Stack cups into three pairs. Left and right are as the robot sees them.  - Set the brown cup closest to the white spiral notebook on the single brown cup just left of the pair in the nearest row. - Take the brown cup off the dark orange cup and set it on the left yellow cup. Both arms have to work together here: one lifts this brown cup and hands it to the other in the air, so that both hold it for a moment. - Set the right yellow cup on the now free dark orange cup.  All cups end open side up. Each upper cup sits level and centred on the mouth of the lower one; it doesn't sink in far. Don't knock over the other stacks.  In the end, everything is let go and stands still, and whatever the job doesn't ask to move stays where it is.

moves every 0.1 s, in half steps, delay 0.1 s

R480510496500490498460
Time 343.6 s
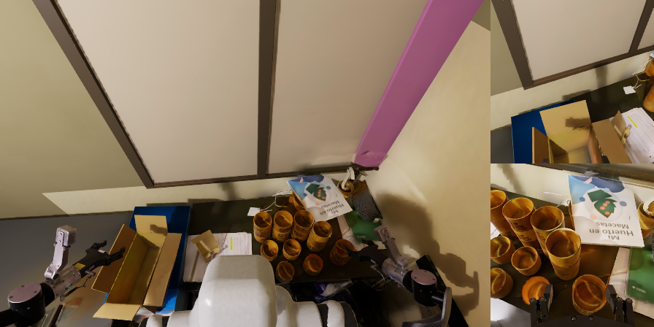C550 R599731339465560572591502542071e592721224 L382697326526558577595499469071e390693209

R461522491498482498460
R439536485496472498467e508460477
R427542482496466496487e514448475
R420554475494462496500
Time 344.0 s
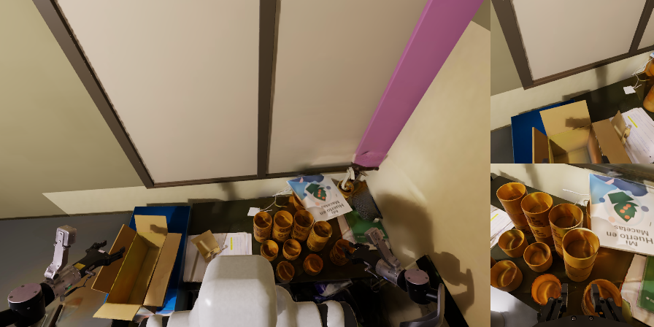C550 R588736337454561564581499558027e593717222 L382697326526558577595499469071e390693209

R414554477494458496500
R412552476494456496500e539448509
R410550476494454496500e549438516
R412556470492456495500
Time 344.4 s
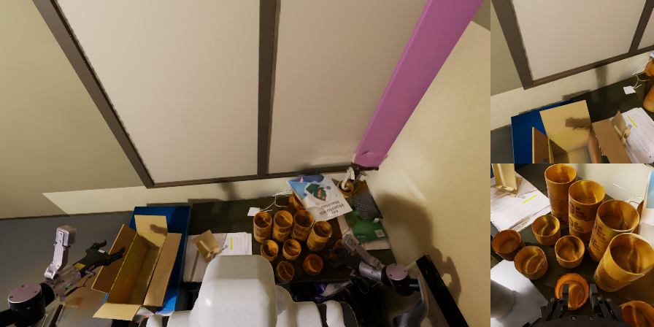C550 R573745333441564549563498578027e598710223 L382697326526558577595499469071e390693209

R410554472494456496500
R408552472497456494500e552468553
R406550472497456494500e557466567
R403552466495454494500
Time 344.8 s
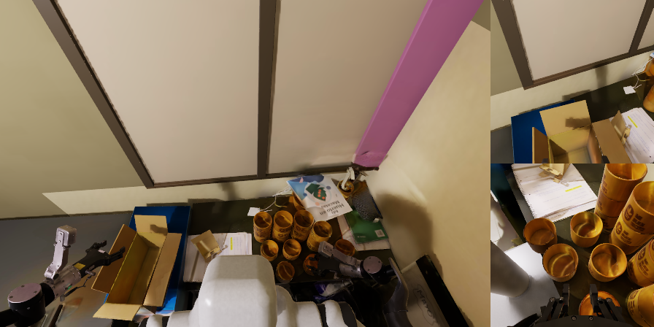C550 R553757328432569525533498594027e609702234 L382697326526558577595499469071e390693209

R401552465495454492500
R398550467497456492500
R397550465499456492500
R409544464499460492500
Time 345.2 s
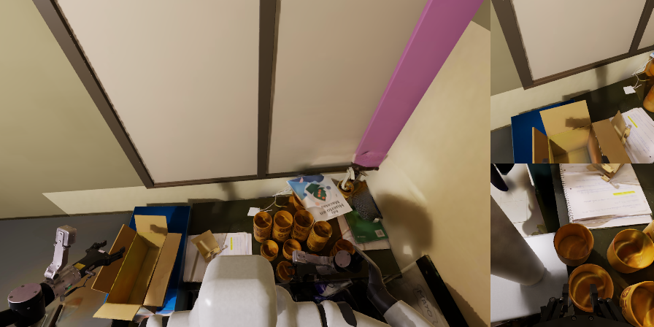C550 R532768322431573503504499600027e619693258 L382697326526558577595499469071e390693209

R421538465499464490500
R442530471499474490500
R460526473499478490500
R478514480498488496500
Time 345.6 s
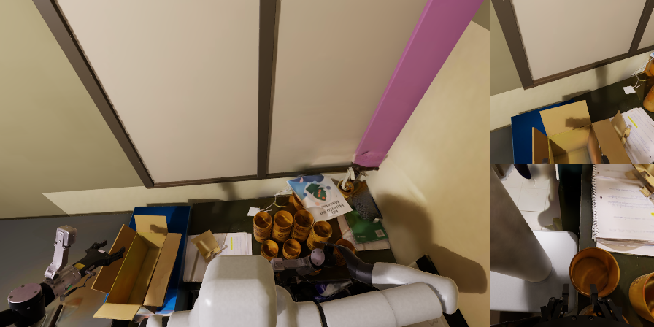C550 R520773318435576492487499599027e621680287 L382697326526558577595499469071e390693209

R495506490498494498500
hold
hold
hold
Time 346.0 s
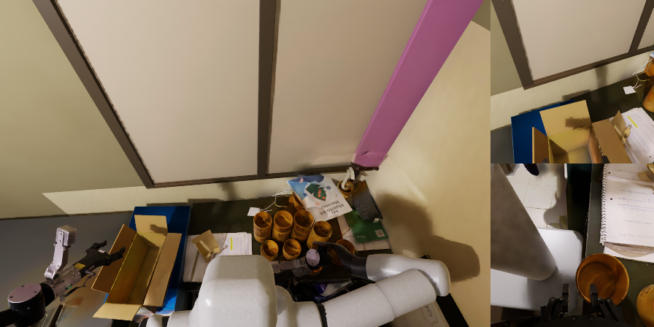C550 R518774316437577489483500599027e618677295 L382697326526558577595499469071e390693209

hold
R488510497
R476518496
R473530490
R475538490
R485542491
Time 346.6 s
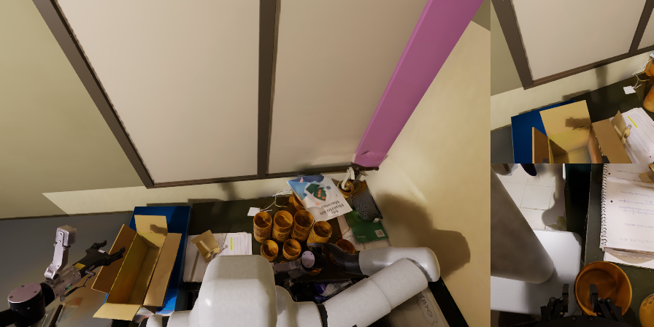C550 R514778316437577490484500599027e614677303 L382697326526558577595499469071e390693209

R493540493
R496532496
R498524496
R500512498
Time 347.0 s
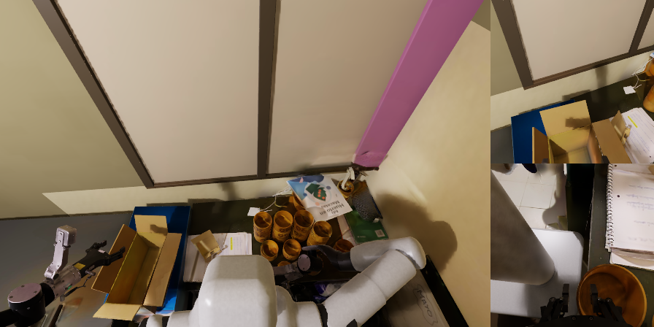C550 R512786315437577489483500599027e610679311 L382697326526558577595499469071e390693209

R502504500
hold
hold
R500500500500500500473
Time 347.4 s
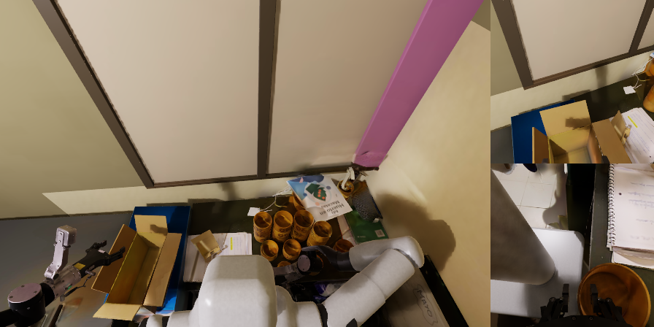C550 R512786315437577489483501599027e610680311 L382697326526558577595499469071e390693209

R500500500500500500473
R500500500500500500485
R500500500500500500494
R500500500500500500494
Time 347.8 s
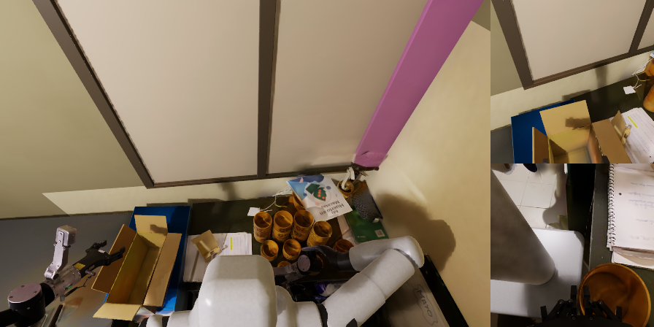C550 R512786315437577489483500599008e610680311 L382697326526558577595499469071e390693209

R500500500500500500494
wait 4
R498484504
R496468506500498500494
R487442517502496502494
R482424527502494502494
R491418533
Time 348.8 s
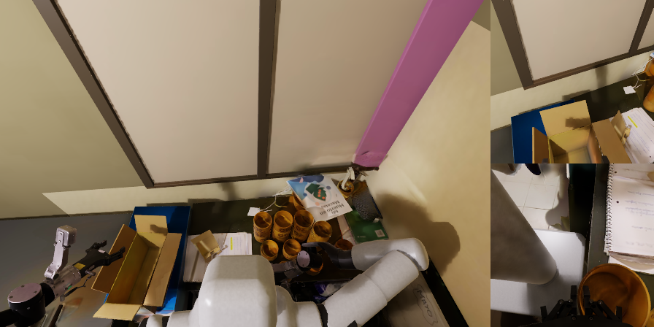C550 R511779316437577486481502598008e612677308 L382697326526558577595499469071e390693209

R503422534
R528444530502504502494e536510429
R548464528504506502494e542528409
R578484525502516502494
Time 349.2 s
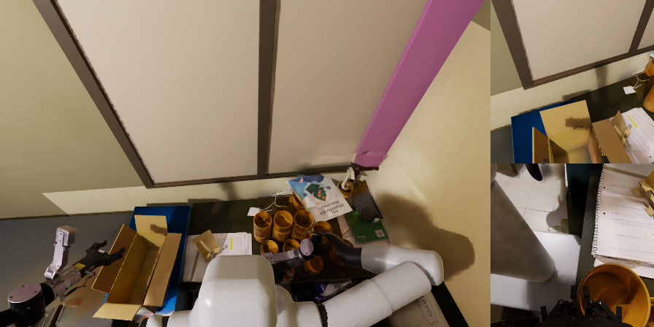C550 R516766322437577486480501598008e617679292 L382697326526558577595499469071e390693209

R600496523502524500494
R606498523502530502494
R602494523502530504494
R606494523502530502494
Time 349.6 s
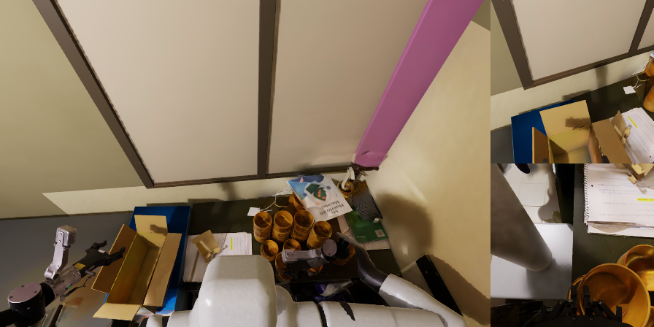C550 R538765325436577496496501600008e621693264 L382697326526558577595499469071e390693209

R611498519502528502494
R601500517502524502494
R591502514500522500494e488488457
R569504510500518500494e496476476
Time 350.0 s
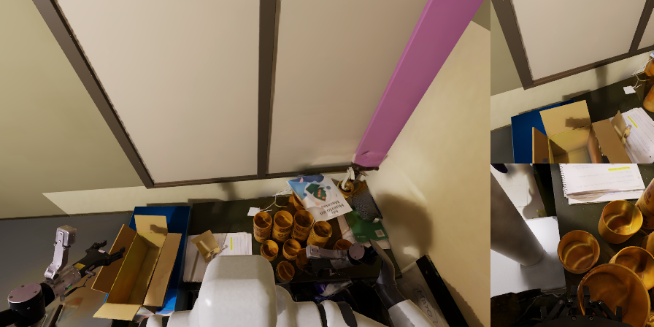C550 R556765328436576507510500599008e617700247 L382697326526558577595499469071e390693209

R556510505500514498494
R528506502500506500494
R508502501
hold
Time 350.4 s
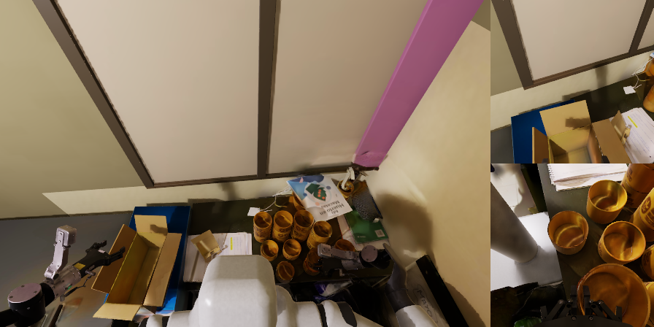C550 R565766329437577511518500598008e616698244 L382697326526558577595499469071e390693209

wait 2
R498506500
R498512500
R500518500
R500520502498500498494e507486513
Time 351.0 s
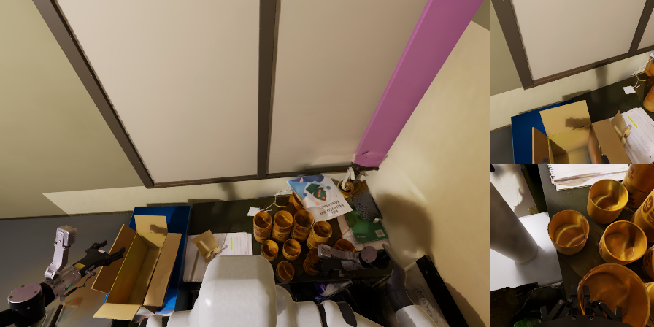C550 R565768329437576511517500598008e616698244 L382697326526558577595499469071e390693209

R500518502e507486513
R500516498
R500514498
R500512498
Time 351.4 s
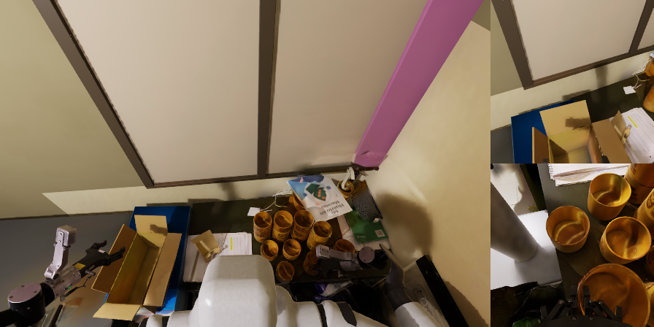C550 R565771329437577511517500598008e617696246 L382697326526558577595499469071e390693209

R500506500
hold
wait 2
R502502500500500500520
R502502500500500500520
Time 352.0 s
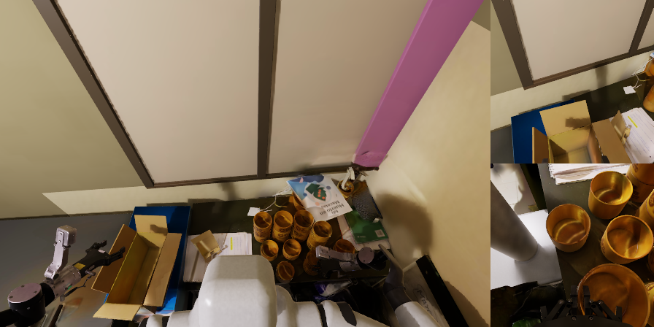C550 R565772329437577511517501598009e618696247 L382697326526558577595499469071e390693209

R500500500500500500515
hold
hold
hold
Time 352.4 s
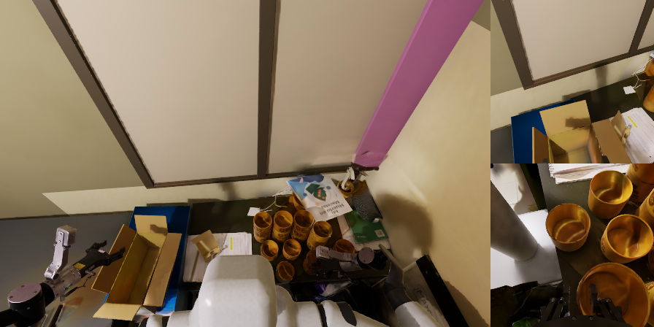C550 R565772329437577511517501598026e617696246 L382697326526558577595499469071e390693209

hold
R502476500
R502454502
R513450509502504500500
R525458514502506500500
R554470531500514500500
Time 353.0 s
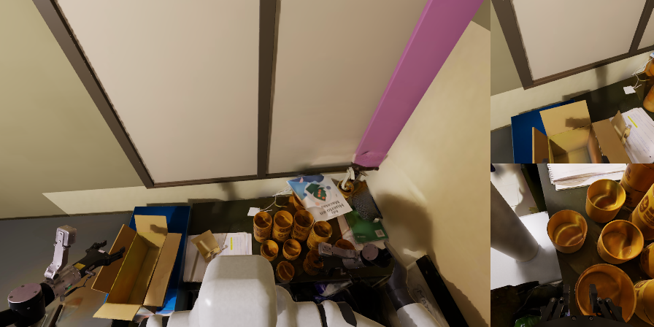C550 R567763330437577511519501598026e617696245 L382697326526558577595499469071e390693209

R580480547500518500500
R598486556502522500500e512484525
R603488561502522500500e513480531
R610494557500522498500
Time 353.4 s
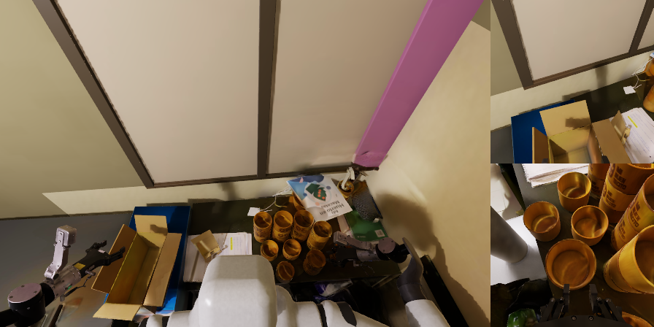C550 R585760340439576521533501595026e618695249 L382697326526558577595499469071e390693209

R607496559500522498500
R596498554500520500500
R584504547500518500500
R565506536500514500500
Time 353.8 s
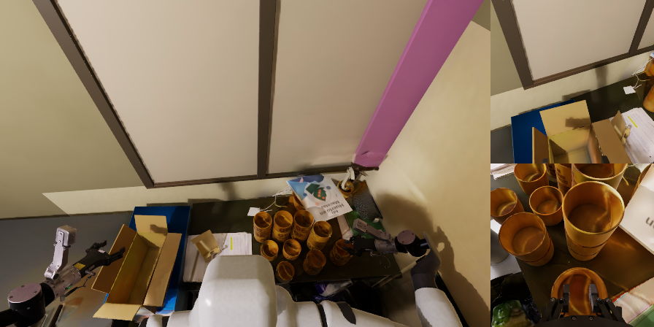C550 R602759350442576529545500590026e620693255 L382697326526558577595499469071e390693209

R550508528500512498500
R525506514500506498500
R508502503
hold
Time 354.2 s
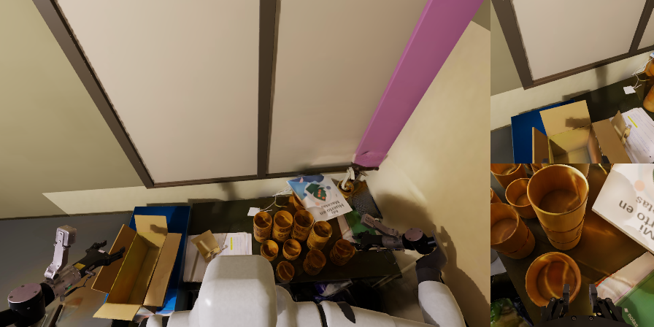C550 R610761355445577532550500586026e621692260 L382697326526558577595499469071e390693209

hold
L502502500e500502500
L504504504500502498500e498508502
L507510509503502494500e496514506
L515514513503504492500e495522510
L523516516503506490500e493530513
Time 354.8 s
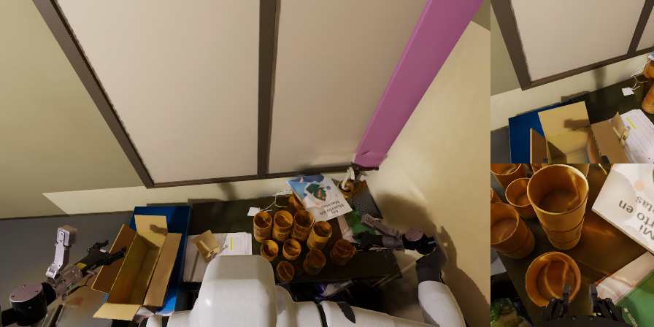C550 R611761355445577532550500586026e621692260 L383699328528557577595497468071e389695210

L528520520505508488500e490536519
L534522527505510486500e488542523
L541522532505514484500e486544529
L549522534507516485500e485546535
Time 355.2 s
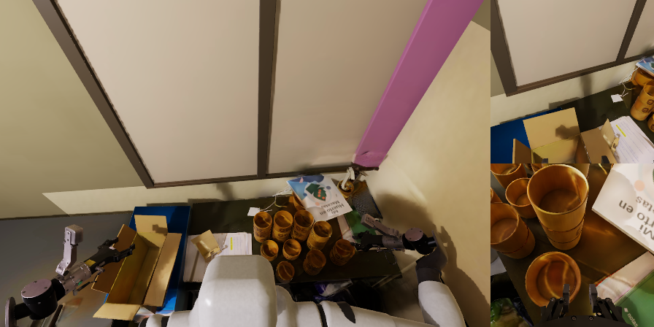C550 R611761355445577532550500587026e621692260 L390704333539551577591488461071e387704215

L557520537507516485500e487548539
L567516540507520487500e484548545
L577514541507522489500e481546553
L585510541507524489500e481542557
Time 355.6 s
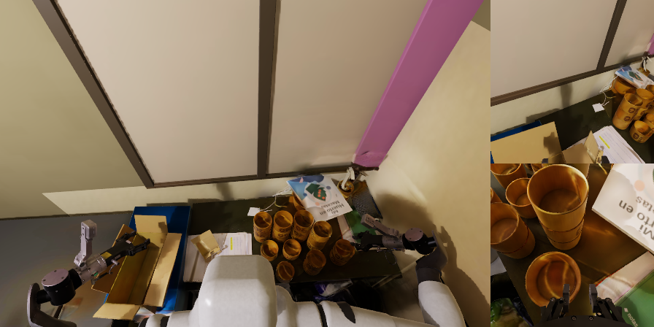C550 R611761355445577532550500587026e621692260 L403708341554543573584481449071e384713223

L589506540507526489500e481538563
L593502536507528493500e480534567
L600500531506528497500e480528571
L602498527506530499500e482522571
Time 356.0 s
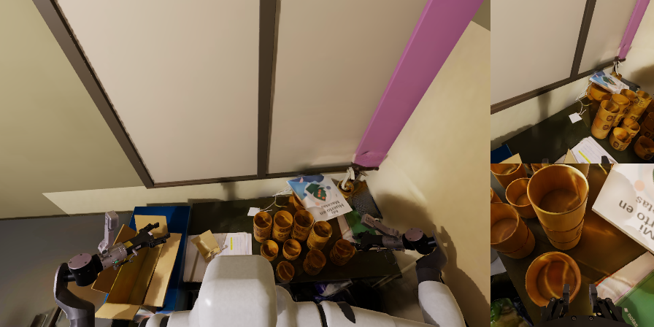C550 R611761355445577532550500587026e621692260 L419709347567537564573479435071e381719234

L603498521504530500500e482516573
L599496514504530502500e482508573
L596498508505528506500e484502571
L590502504505528508500e484496567
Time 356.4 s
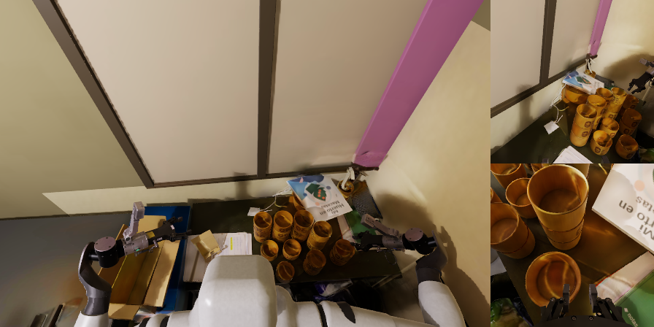C550 R611761355445577532550500587026e621692260 L441709351580536548557482420071e377722250

L587506497505528510500e484488565
L579508493505524514500e485482561
L569512490505522516500e485478557
L559516487503522516500e488476551
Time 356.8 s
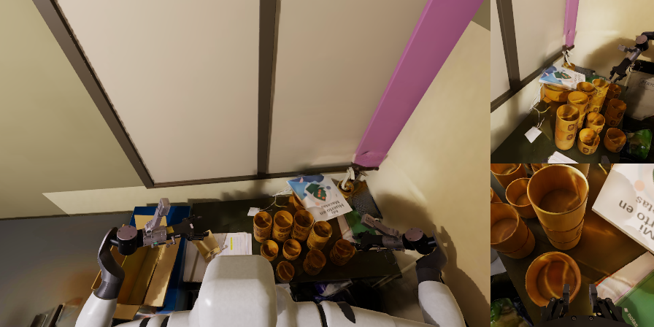C550 R611761355445577532550500587026e621692260 L456711350584541536545487411071e374720261

L549518488503518516500e488472547
L541520487503516516500e488470541
L533522489503514516500e489470535
L525522490503512516500e491470531
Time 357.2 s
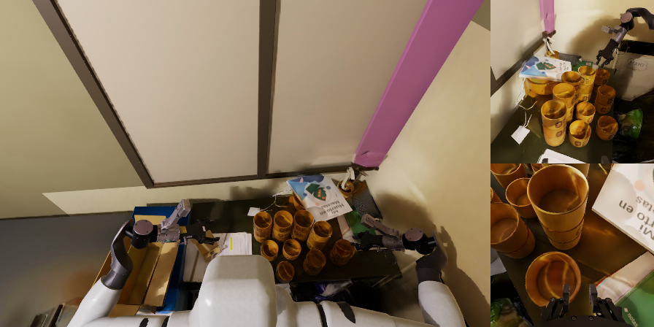C550 R611761355445577532550500587026e621692260 L466716347582551525533493406071e372714270

L519522492503510516500e492470527
L515522491503508516500e492472521
L509520493501506514500e494474518
L504518494501506512500e495478514
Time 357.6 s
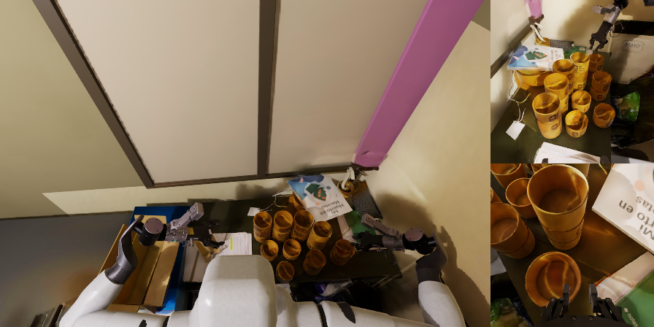C550 R611761355445577532550500587026e621692260 L470720345578560521528497404071e370708275

L500516496501504510500e495480510
L500512496501502508500e496484506
L500508498501502506500e498488504
L500506498e500494504
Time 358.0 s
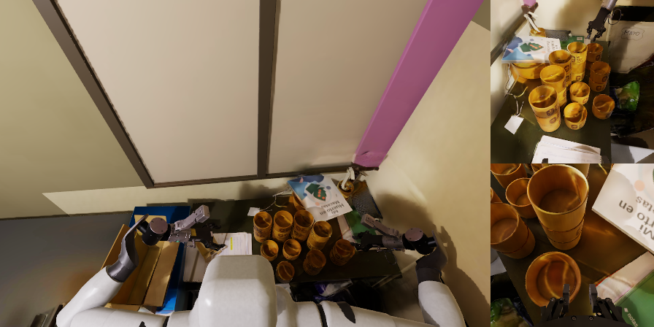C550 R611761355445577532550500587026e621692260 L470723345574564520526500403071e369705276

Le500498502
hold
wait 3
R489508507
R479516514
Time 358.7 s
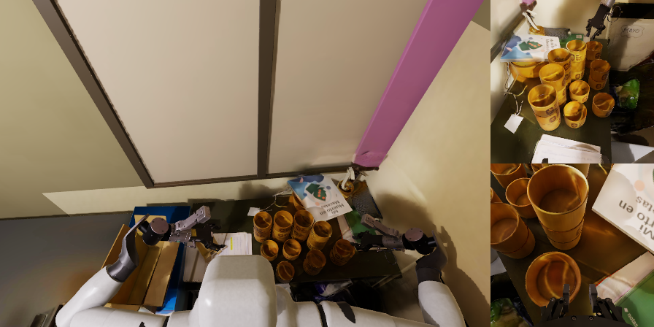C550 R610761355445577533550500586026e621692260 L470723345574564520526500403071e369705277

R473526516
R473534514
R481536506
R488536501
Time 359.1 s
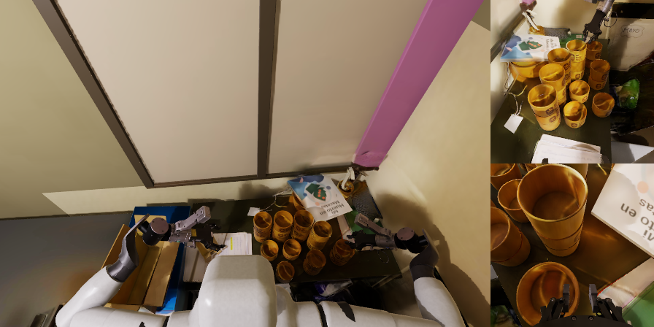C550 R606767358444576533550499586026e622691264 L470723345574564520526500403071e369705277

R496532500
R500526498
R500514500
R500506500
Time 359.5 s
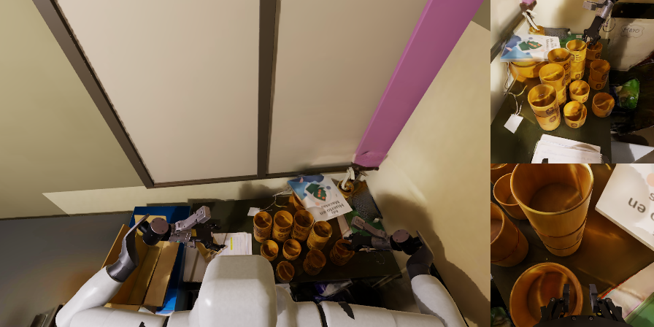C550 R605771358444576533550500586026e622690266 L470723345574564520526500403071e369705277

hold
hold
hold
R500500500500500500474
R500500500500500500474
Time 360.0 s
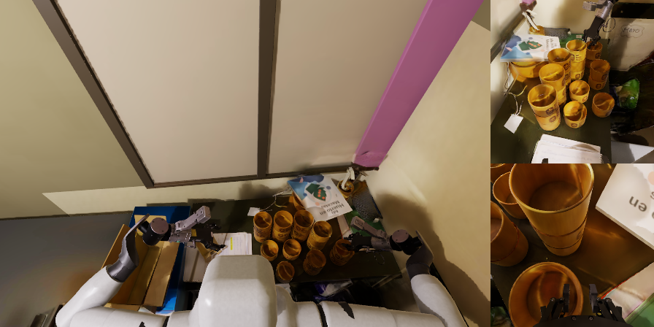C550 R605772358444577532550500586015e622690266 L470723345574564520526500403071e369705277

R500500500500500500486
R500500500500500500494
R500500500500500500494
R500500500500500500494
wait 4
R498486498 L510504497500502500460
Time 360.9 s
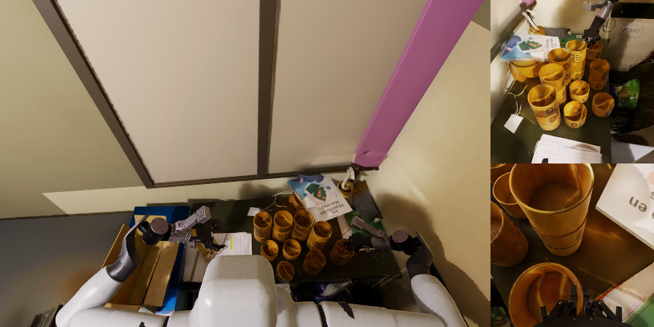C550 R605772358444577532550500586007e622690265 L470723345574564520526500403071e370706277

R494470496500498500494 L523510494500504502460
R479442490500494502494 L539516489500506502467
R469424485502490502494 L547520486500506502486
R450414480504488500494 L554522482500508502495
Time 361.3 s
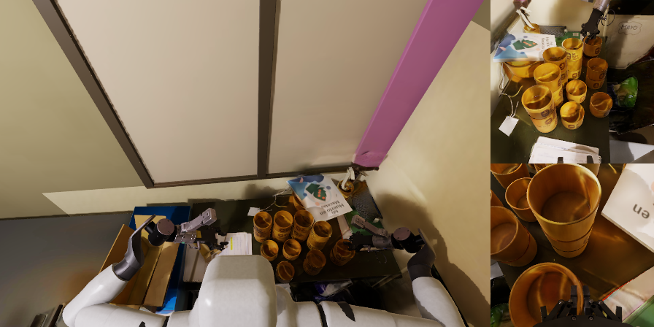C550 R602762355443577529546501589007e621691261 L476727343573566517523500403028e372709282

R432414472502486500494 L558524481500510500500e521516542
R410432472504486502494 L562524481500510500500e520512544
R398454475504486500494 L560526481500510502500
R389478479502486500494e499494488 L560524481500510502500
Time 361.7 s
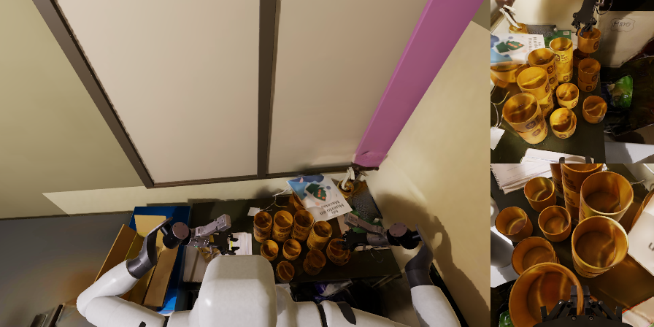C550 R585750349441577524538501592007e620693255 L487733339573567513517501401027e377713290

R385490484502488500494e502490502 L560524481498510502500
R383502488500488500494 L560526481498510502500e532512547
R380506494500486500494 L558526483500510502500e530506547
R382512498498486500494 L556526483500510504500
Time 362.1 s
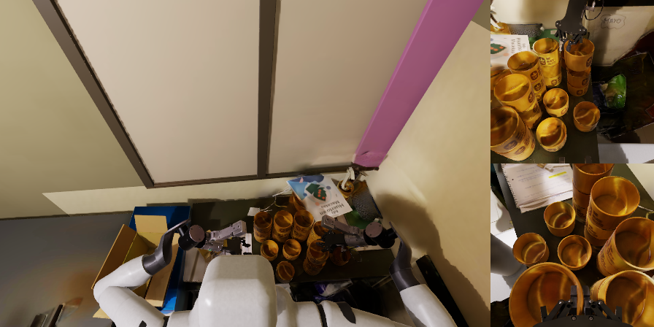C550 R562749348439577520532500595007e621691258 L499738336573568507510500401027e384718298

R382514500500486500494 L558526483500508504500
R384522500500486500494 L560526481500508502500
R384528498498486500494 L560526481500510502500e538500543
R398530495498488498494 L554524482500508502500e533492541
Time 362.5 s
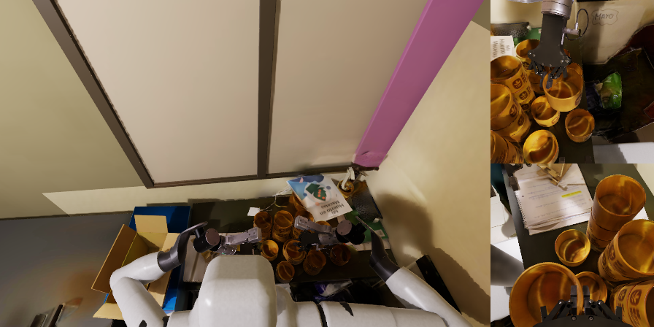C550 R539753350437576516525500597007e622686273 L511744332572569503504500400027e391720306

R412530493498488498494 L545522488500508504500
R432526494498490500494 L535516489500506502500
R448520496500492500494 L527512494500504500500
R474512498 L514506495e507490515
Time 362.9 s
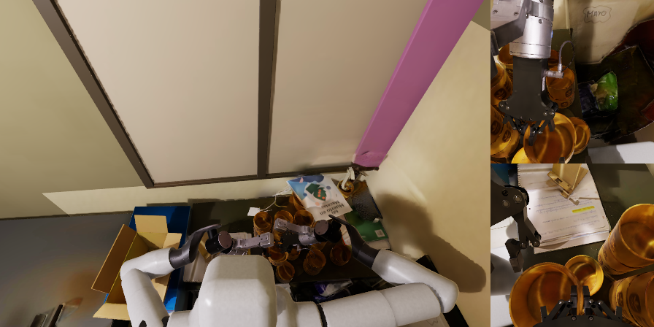C550 R524758350437576512519500598007e620681288 L518748330571571500500500400027e396720311

R492504495e495488514 L506502499e501486510
Re497490506
R500496502
R498496502
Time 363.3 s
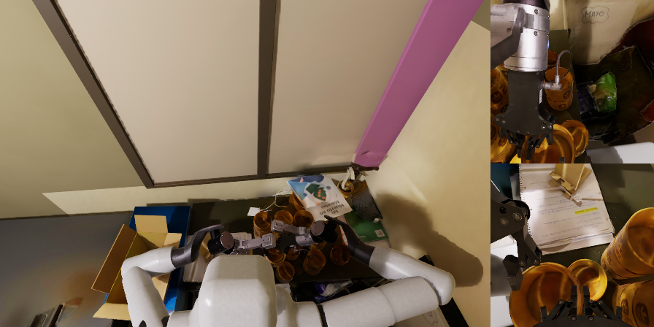C550 R523759349437577512518500598007e620680291 L519748330571570500499500400027e397719312

hold
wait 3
L514506499
L530514501
L534524497
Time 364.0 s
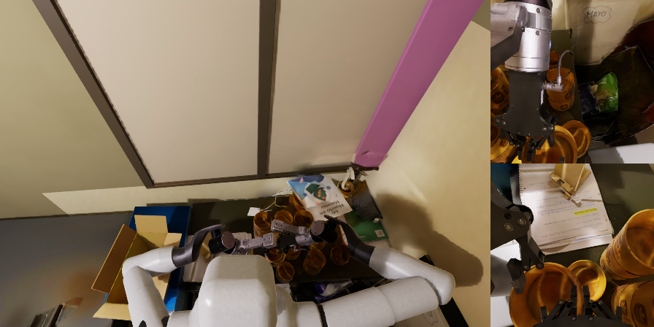C550 R523758349437576512518500598007e620679291 L521749330571570500500500400027e399719313

L532530497e524496520
L522534496e513488517
L510534499
L504530498
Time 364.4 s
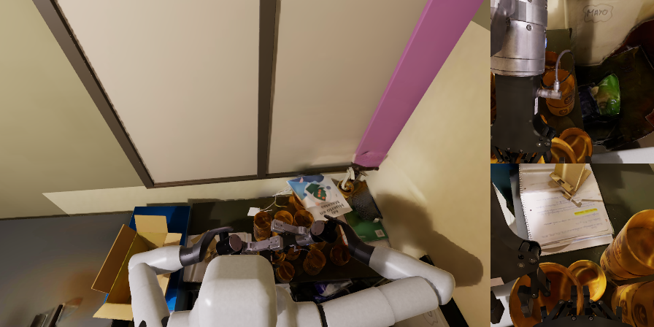C550 R523758349437576512518500598007e620679291 L526755330571570500500500400027e402719315

L502524498
L500514496
L500504498e501492506
Le501492506
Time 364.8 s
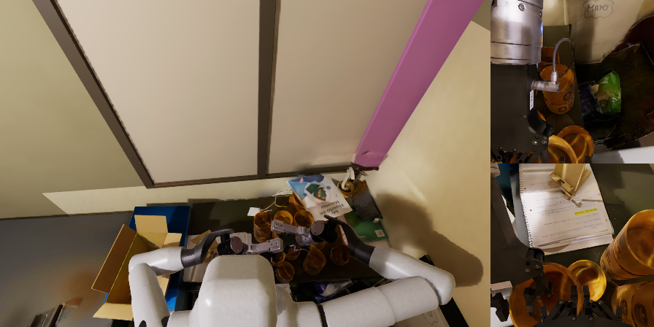C550 R523758349437576512518500598007e620679291 L526758330571570500500500400027e402720315

hold
hold
hold
L500502500500500502473
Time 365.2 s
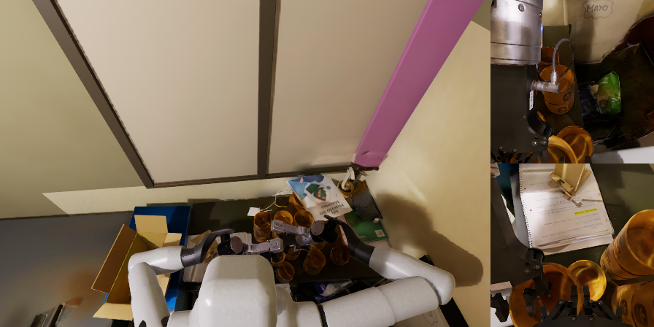C550 R523758349437576512518500598007e620679291 L526758330571570500500500400027e402719316

L500502500500500502473
L502498498500500500485
L502498496500500500491
L502498498500502500491
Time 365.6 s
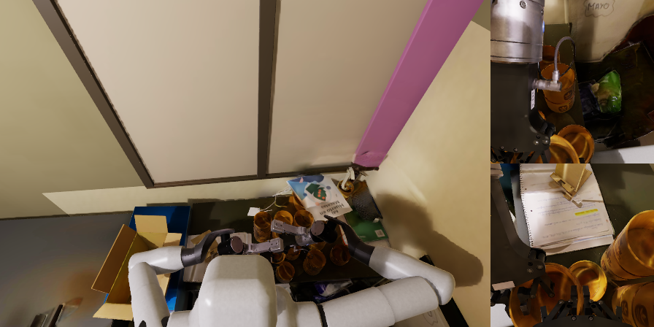C550 R523758349436576511518500598007e620679291 L526759330570571500500500400010e402719316

L502498498500502500491
hold
hold
hold
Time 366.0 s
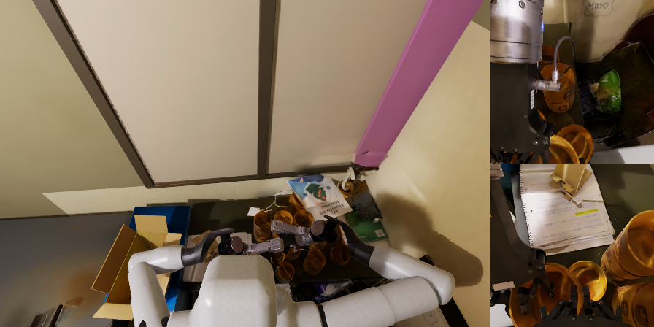C550 R523758349436576511518500598007e620679291 L526759330570571500500500400009e402719316

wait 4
R500500502500500500520
R500500502500500500520
R500500500500500500516
R498500496 L498500500500500500493
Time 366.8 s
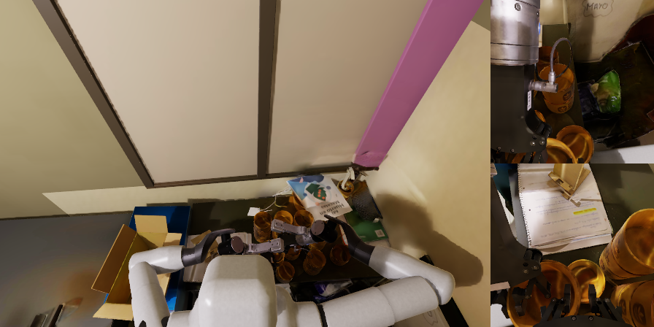C550 R523759350437577512518500598025e620679291 L526759330570571500499500400007e402719316

R496498496 L498500500500500500493
R496498496 L498500500500498500493
R496498496
R496474496
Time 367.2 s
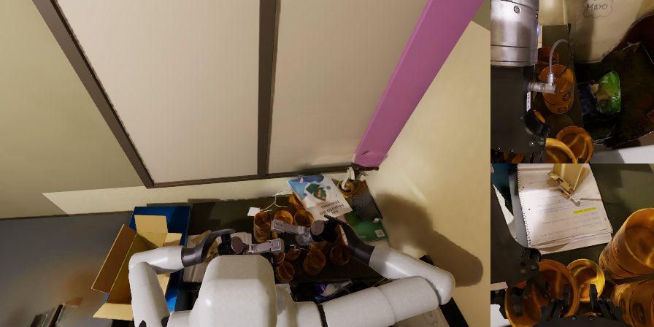C550 R524759350437577512518499598026e620679290 L526758330571571500499500400007e402719316

R498448496 L498504502
R510444499500500500500 L495508512
R524456502500502496500 L492510519e493482507
R562478505499504490500 L487518533e491476509
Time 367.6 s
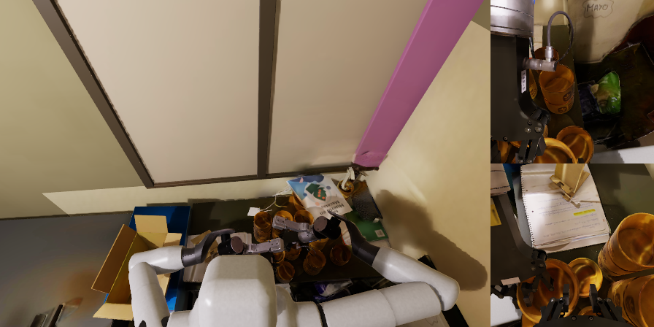C550 R527751350439579512519501598026e621681285 L526759331571570500500500400007e402718316

R594492506497506488500 L484524543
R599498510497510488500 L482528551
R589496512497510488500 L481528553
R568494508499508492500 L484524545
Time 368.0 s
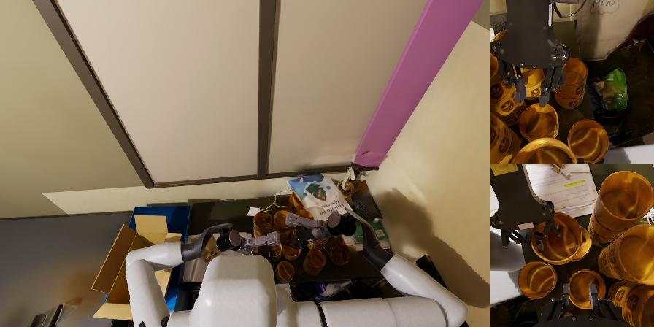C550 R547751351449585512524501597026e622685277 L523763340571570500499500400007e401715317

R552494506501506494500 L487518537
R524496500 L492510519
R504496498 L495506508
R496498498
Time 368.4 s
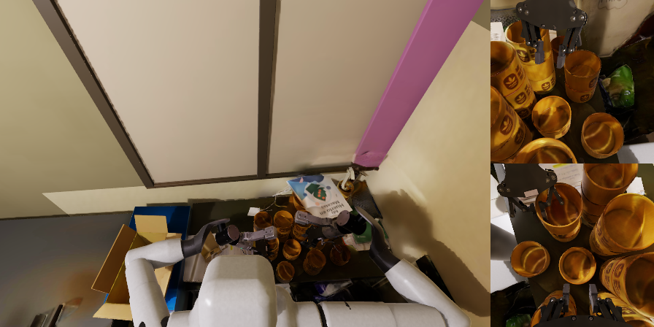C550 R554750352452587514527500596026e622687273 L522765344571571500500500400007e400714318

R496498498
R496498498
R496498498
R496498498
R496498498
R496498498
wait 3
L502506502502500500493
L504514502504500502493
L504520500504500504493
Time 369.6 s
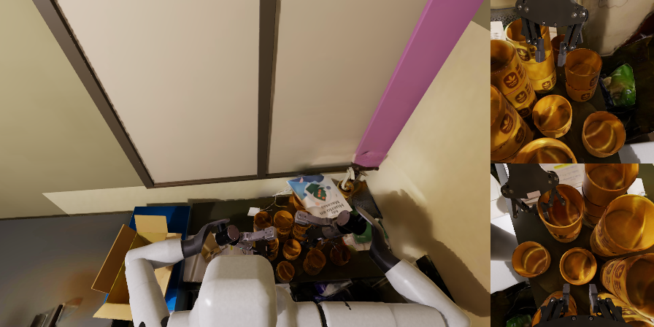C550 R553750352452587513527500596026e622688273 L522767345570571501500502400007e401714318

L504522496
L504520498
L504516498
L502512498
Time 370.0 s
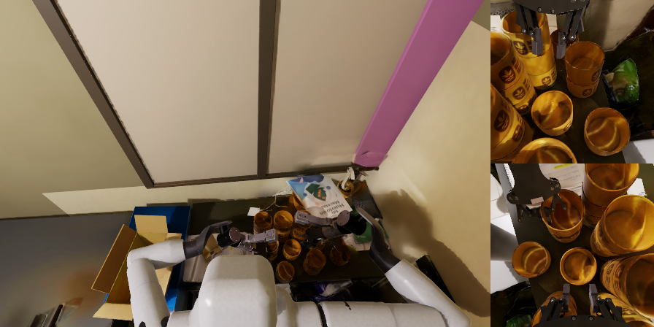C550 R553750352452587513526500596026e622688273 L522770345569572502500503400007e402715318

L502510498
L502506498
L502504498
L502504498
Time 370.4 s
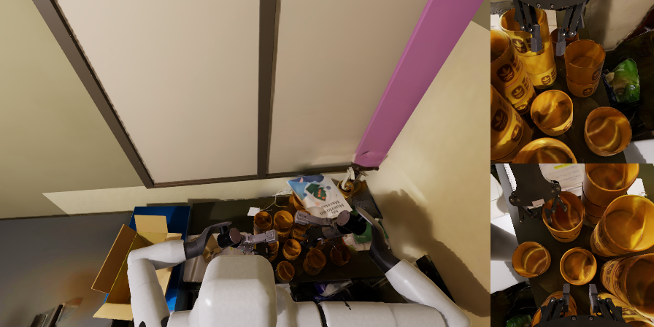C550 R553750352452587513526500596026e622688273 L522772345569572502500503400007e402715318

L500504498
L500504498
L500504498
L500504498
L500504498
L500504498
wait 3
L498502498500500502519
L498502498500500502519
L500498500502500500516
L504494502
L504494500
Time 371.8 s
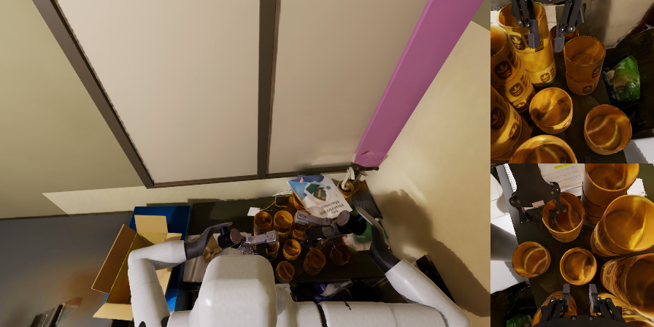C550 R553750352452587513526500596026e622688273 L522773345568573502500503400025e402715318

L504494500
L504494500
L502470500
L500446500
R496514496499492494500 L488434503500498498500
R495528492499486488500 L478438502
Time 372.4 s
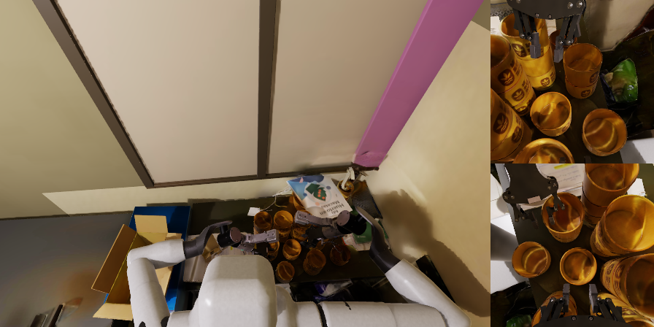C550 R553750352453587513524499597026e622686275 L521765344568573502500502400026e399713317

R491548485498478480500 L448438498501494494500
R487558483496472474500 L422434493501490492500
R486564481497468470500 L406432492501488492500
R486568479497466470500 L405432490501490492500
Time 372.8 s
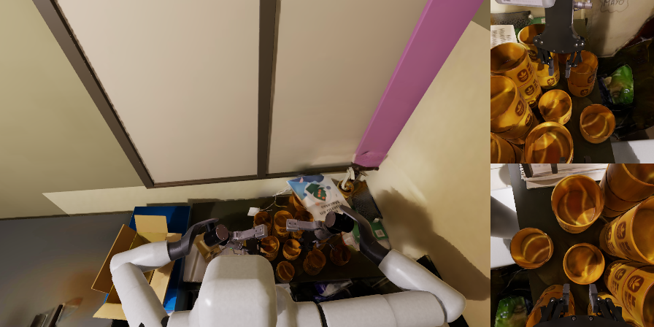C550 R551759350465593506509497600026e621681284 L510755343571571505505502400026e389708311

R486564477496470472500 L405430490501490492500
R488558481496472474500 L404430492501488492500
R493544483498478482500 L414436495501488494500
R499534488497486486500 L424444496501490494500
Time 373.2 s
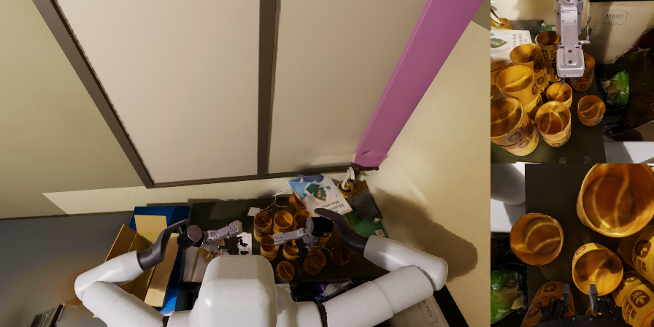C550 R549770347482598499488499599026e616675299 L491742340574567509512500401026e374700294

R503518494499494492500 L442456495503494494500
R502508498 L454466498502494496500
R504504500 L476480500
R502504500 L492490501
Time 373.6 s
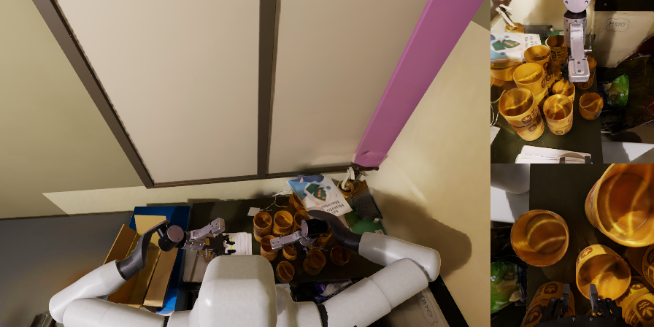C550 R548773346487599498483500599026e614674303 L480734339575564513517500401026e368694281

R502504500 L500494500
L502494500
L502494500
L500496500
L500496500
L500496500
L500496500
L500496500
L500496502
hold
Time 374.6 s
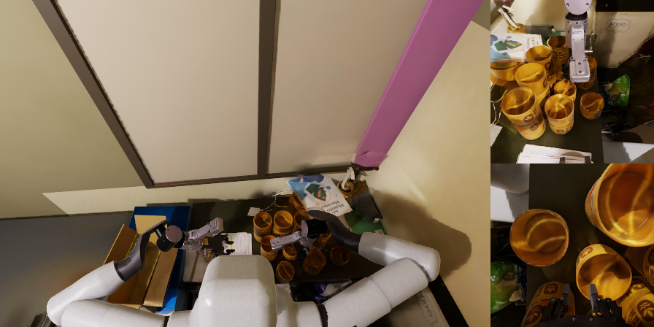C550 R549774346487599498483500599026e614674303 L480734339576564513517500401026e368693281

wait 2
R498512498
R496526498
R496540496
R496548496
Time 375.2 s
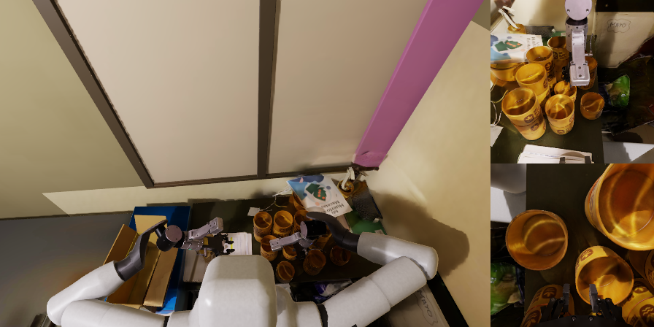C550 R548777346487599499484499599026e613675305 L480733339576564513517500401026e368693281

R497544494
R499538494
R498528496
R500522498
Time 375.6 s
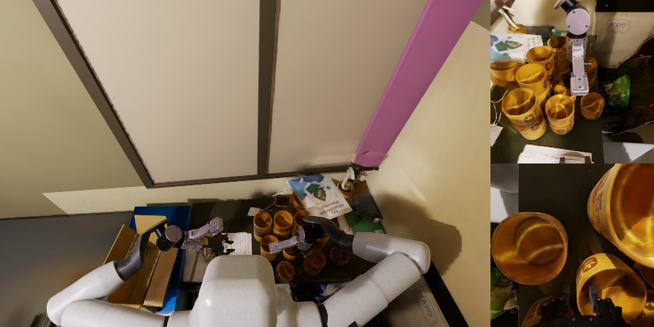C550 R548786346487599498483500599026e611677308 L480733339576564513517500401026e368693281

R500512498
R500504498
hold
hold
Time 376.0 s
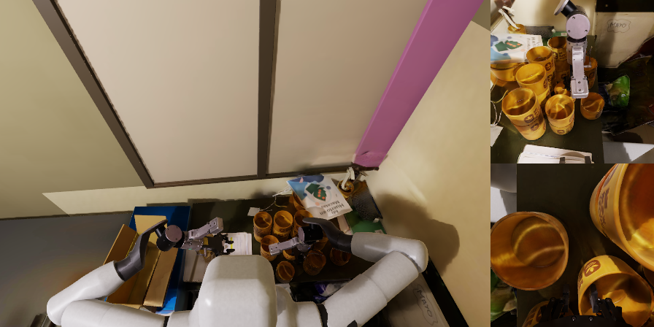C550 R548788345488599498483500599026e611678309 L480733339576564513517500401026e368693281

R498500500500500500474
R498500500500500500474
R500498500500500500485
R500500498500500500495
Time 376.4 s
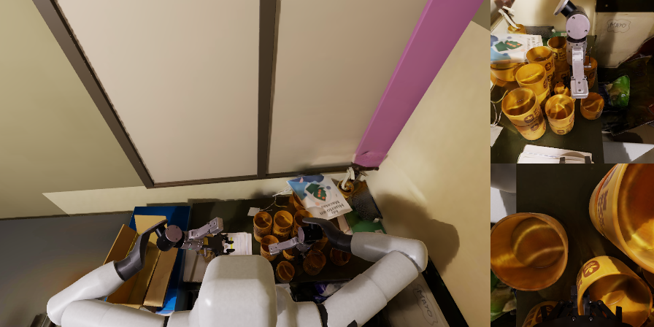C550 R548787346487599498483500599006e611678309 L480733339576564513517500401026e368693281

R500500498500500500495
R500500498498500500495
hold
hold
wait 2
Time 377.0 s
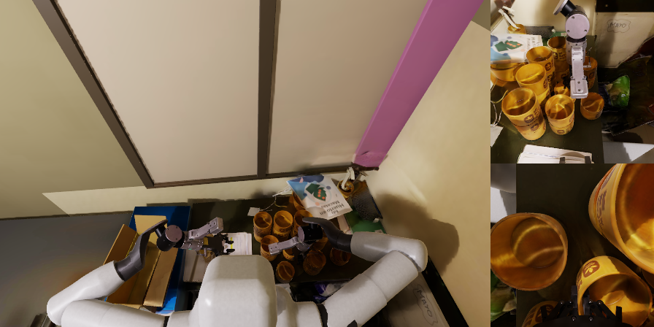C550 R547787346487599498483500599006e611678309 L480733339576564513517500401026e368693281

R500482496
R501462492500504500495
R499432490502510500496
R495412490502512502496
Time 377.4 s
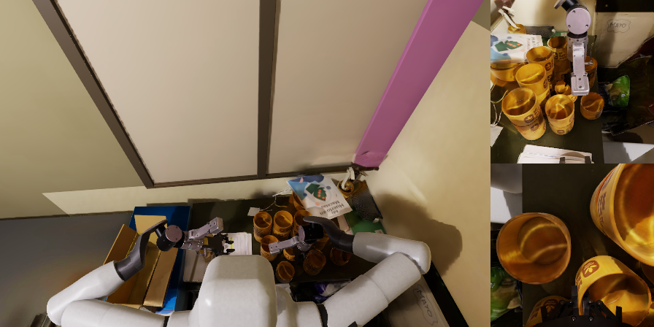C550 R548781343488599497487501599005e613676306 L480733339576564513517500401026e368693281

R490392497504514502496
R492378501506518501496
R502390498504518502496
R512408495502516504496
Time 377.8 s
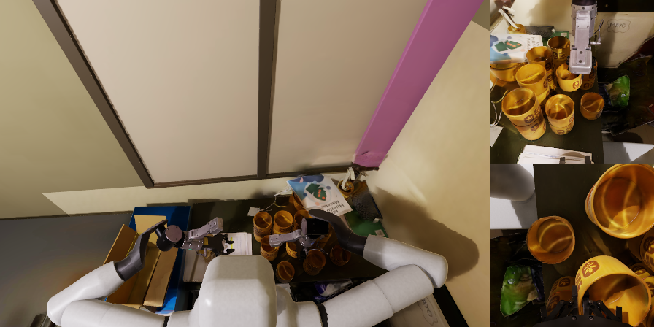C550 R548759341488599498499502600005e617675295 L480733339576564513517500401026e368693281

R540442477497520506496
R559466463495522508496
R580488451493528509496
R594496452495534510496
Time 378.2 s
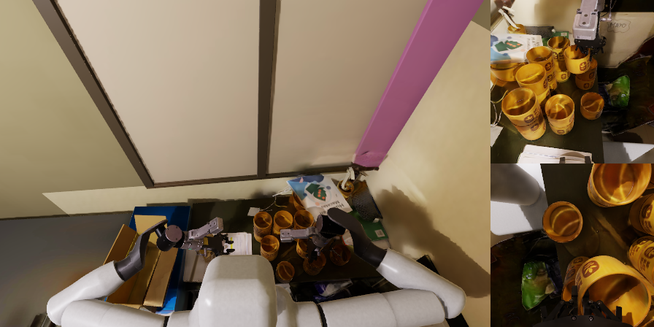C550 R556751336485599497510504599005e621680280 L480733339576564513517500401026e368693281

R638504458500546500496e498508339
R678506465503556490496e488494336
R667520496503554484496e487490395
R622534528503544488496
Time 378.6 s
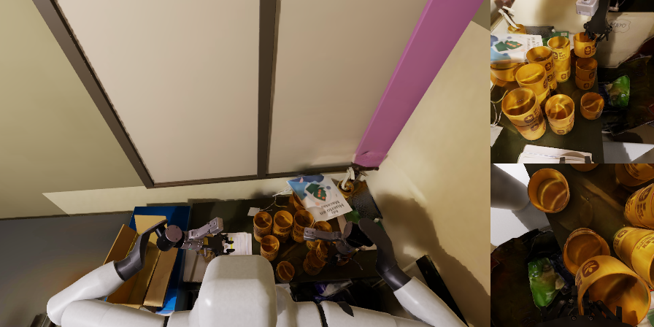C550 R579752333484599504536502593005e622685259 L480733339576564513517500401026e368693281

R575552538500528496496
R555564535498522500496
R534558523498514500496e504520522
R525546516498510500496e503524516
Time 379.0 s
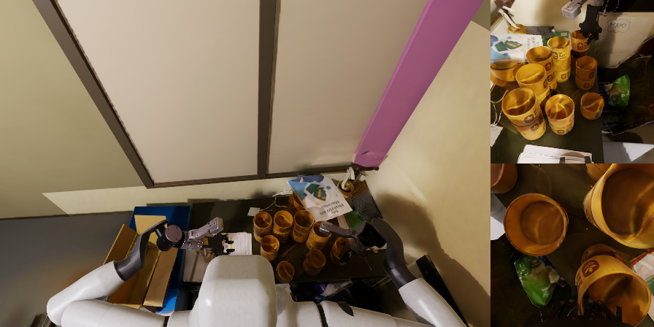C550 R595763339489599507555500584005e621685258 L480733339576564513517500401026e368693281

R507520513
R501504508
hold
hold
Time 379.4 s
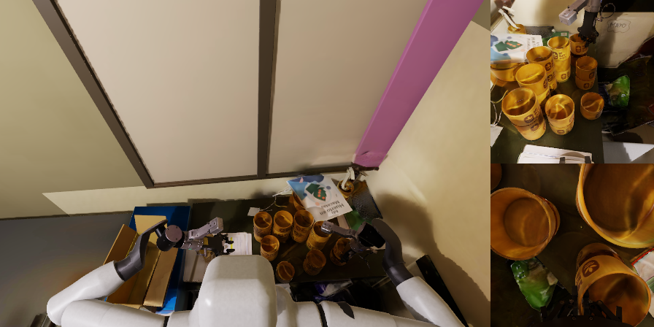C550 R596767341489599507557501582005e622688260 L480733339576564513517500401026e368693281

hold
R502504502504500496496
R502512500509500493496
R498518496506500495496
R496520496506500495496
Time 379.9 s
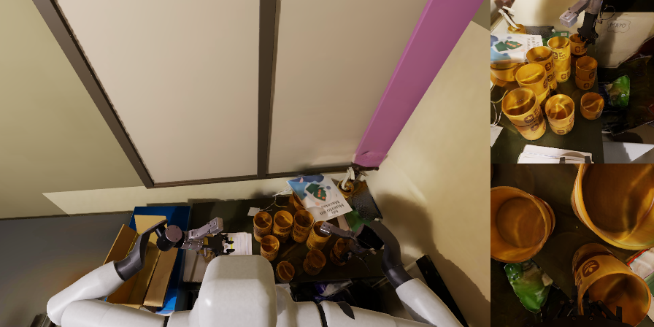C550 R597769341493599511557495582005e621689259 L480733339576564513517500401026e368693281

R496518498e497522490
R496516496e497524494
R496510502
R500508502
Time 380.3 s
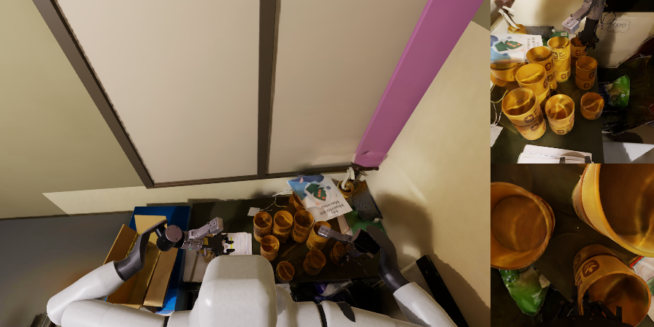C550 R596773341495599513557492582005e621691257 L480733339576564513517500401026e368693281

R500506500
hold
hold
hold
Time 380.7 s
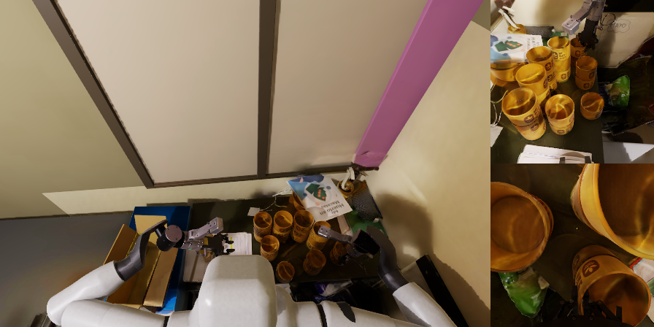C550 R597773341495599513557492581005e621691258 L480733339576564513517500401026e368693281

R500500500498500502522
R500500498498500502522
R500500500500500500517
hold
hold
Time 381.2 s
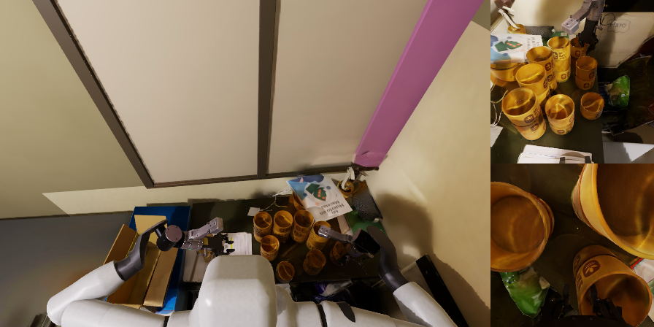C550 R597774341494599513558493582026e621691258 L480733339576564513517500401026e368693281

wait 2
R500480500
R500460500
R502442500503502506500
R504434500507502511500
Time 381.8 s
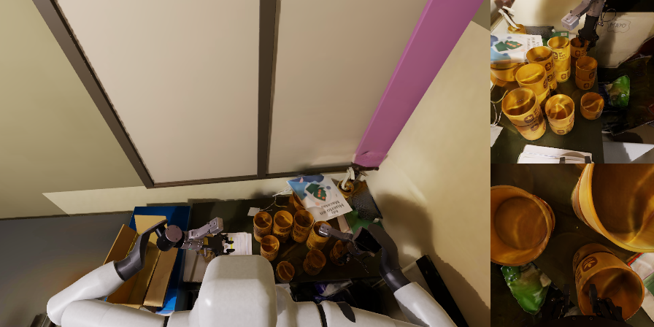C550 R596768341493599513558494582026e621692256 L480733339576564513517500401026e368693281

R510438501512506521500
R512442501516508529500
R518450502514510527500
R516454501512510523500e489502467
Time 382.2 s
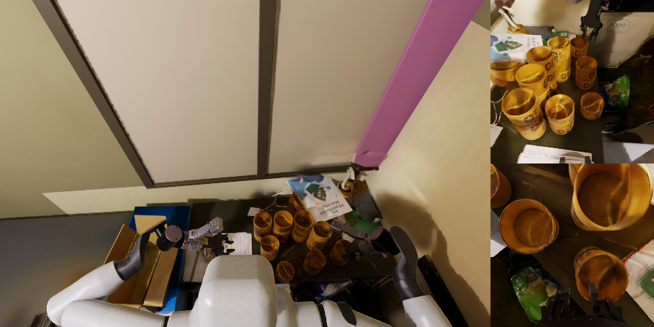C550 R597755340476595522562498579026e618695247 L480733339576564513517500401026e368693281

R514464501510508519500e492490475
R516476497507506513500
R510488497501504506500
R504496498
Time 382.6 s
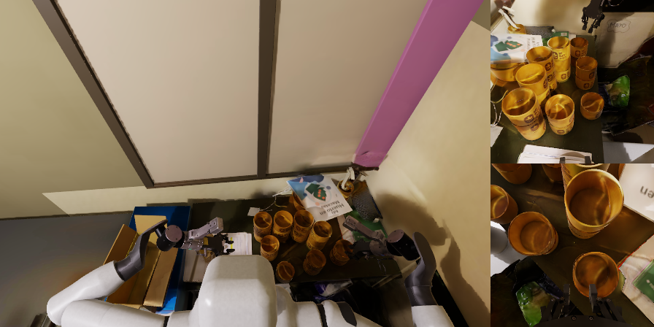C550 R599750340467590528565500576026e616695243 L480733339576564513517500401026e368693281

hold
hold
hold
hold
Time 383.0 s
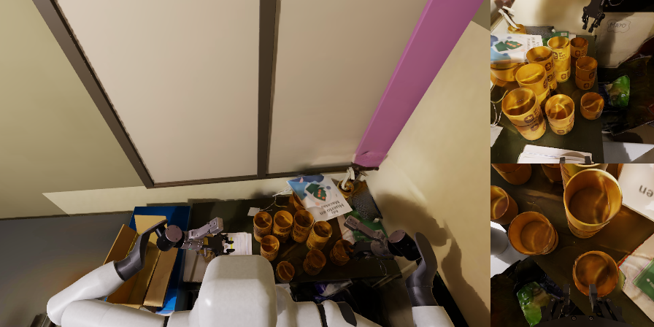C550 R599750340467590528565501576026e616695243 L480733339576564513517500401026e368693281

hold
hold
hold
hold
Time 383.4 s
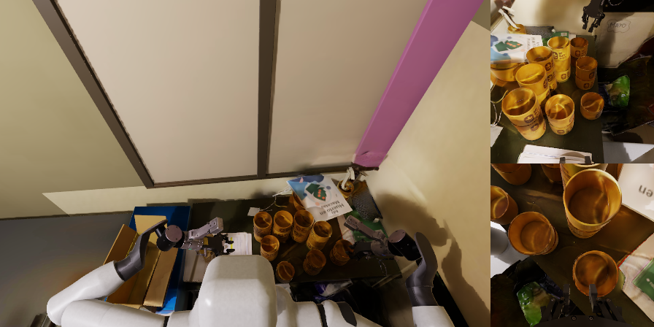C550 R599750340467590528565501576026e616695243 L480733339576564513517500401026e368693281

hold
hold
hold
hold
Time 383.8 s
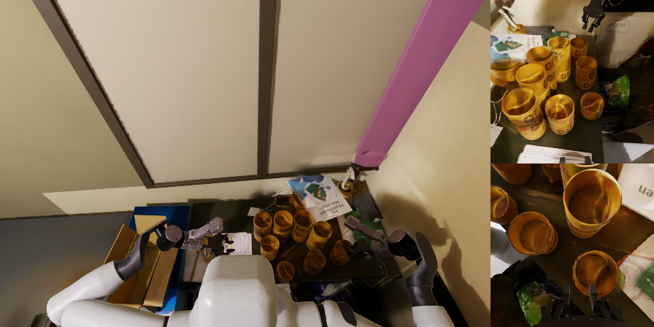C550 R599750340467590528565501576026e616695243 L480733339576564513517500401026e368693281

done
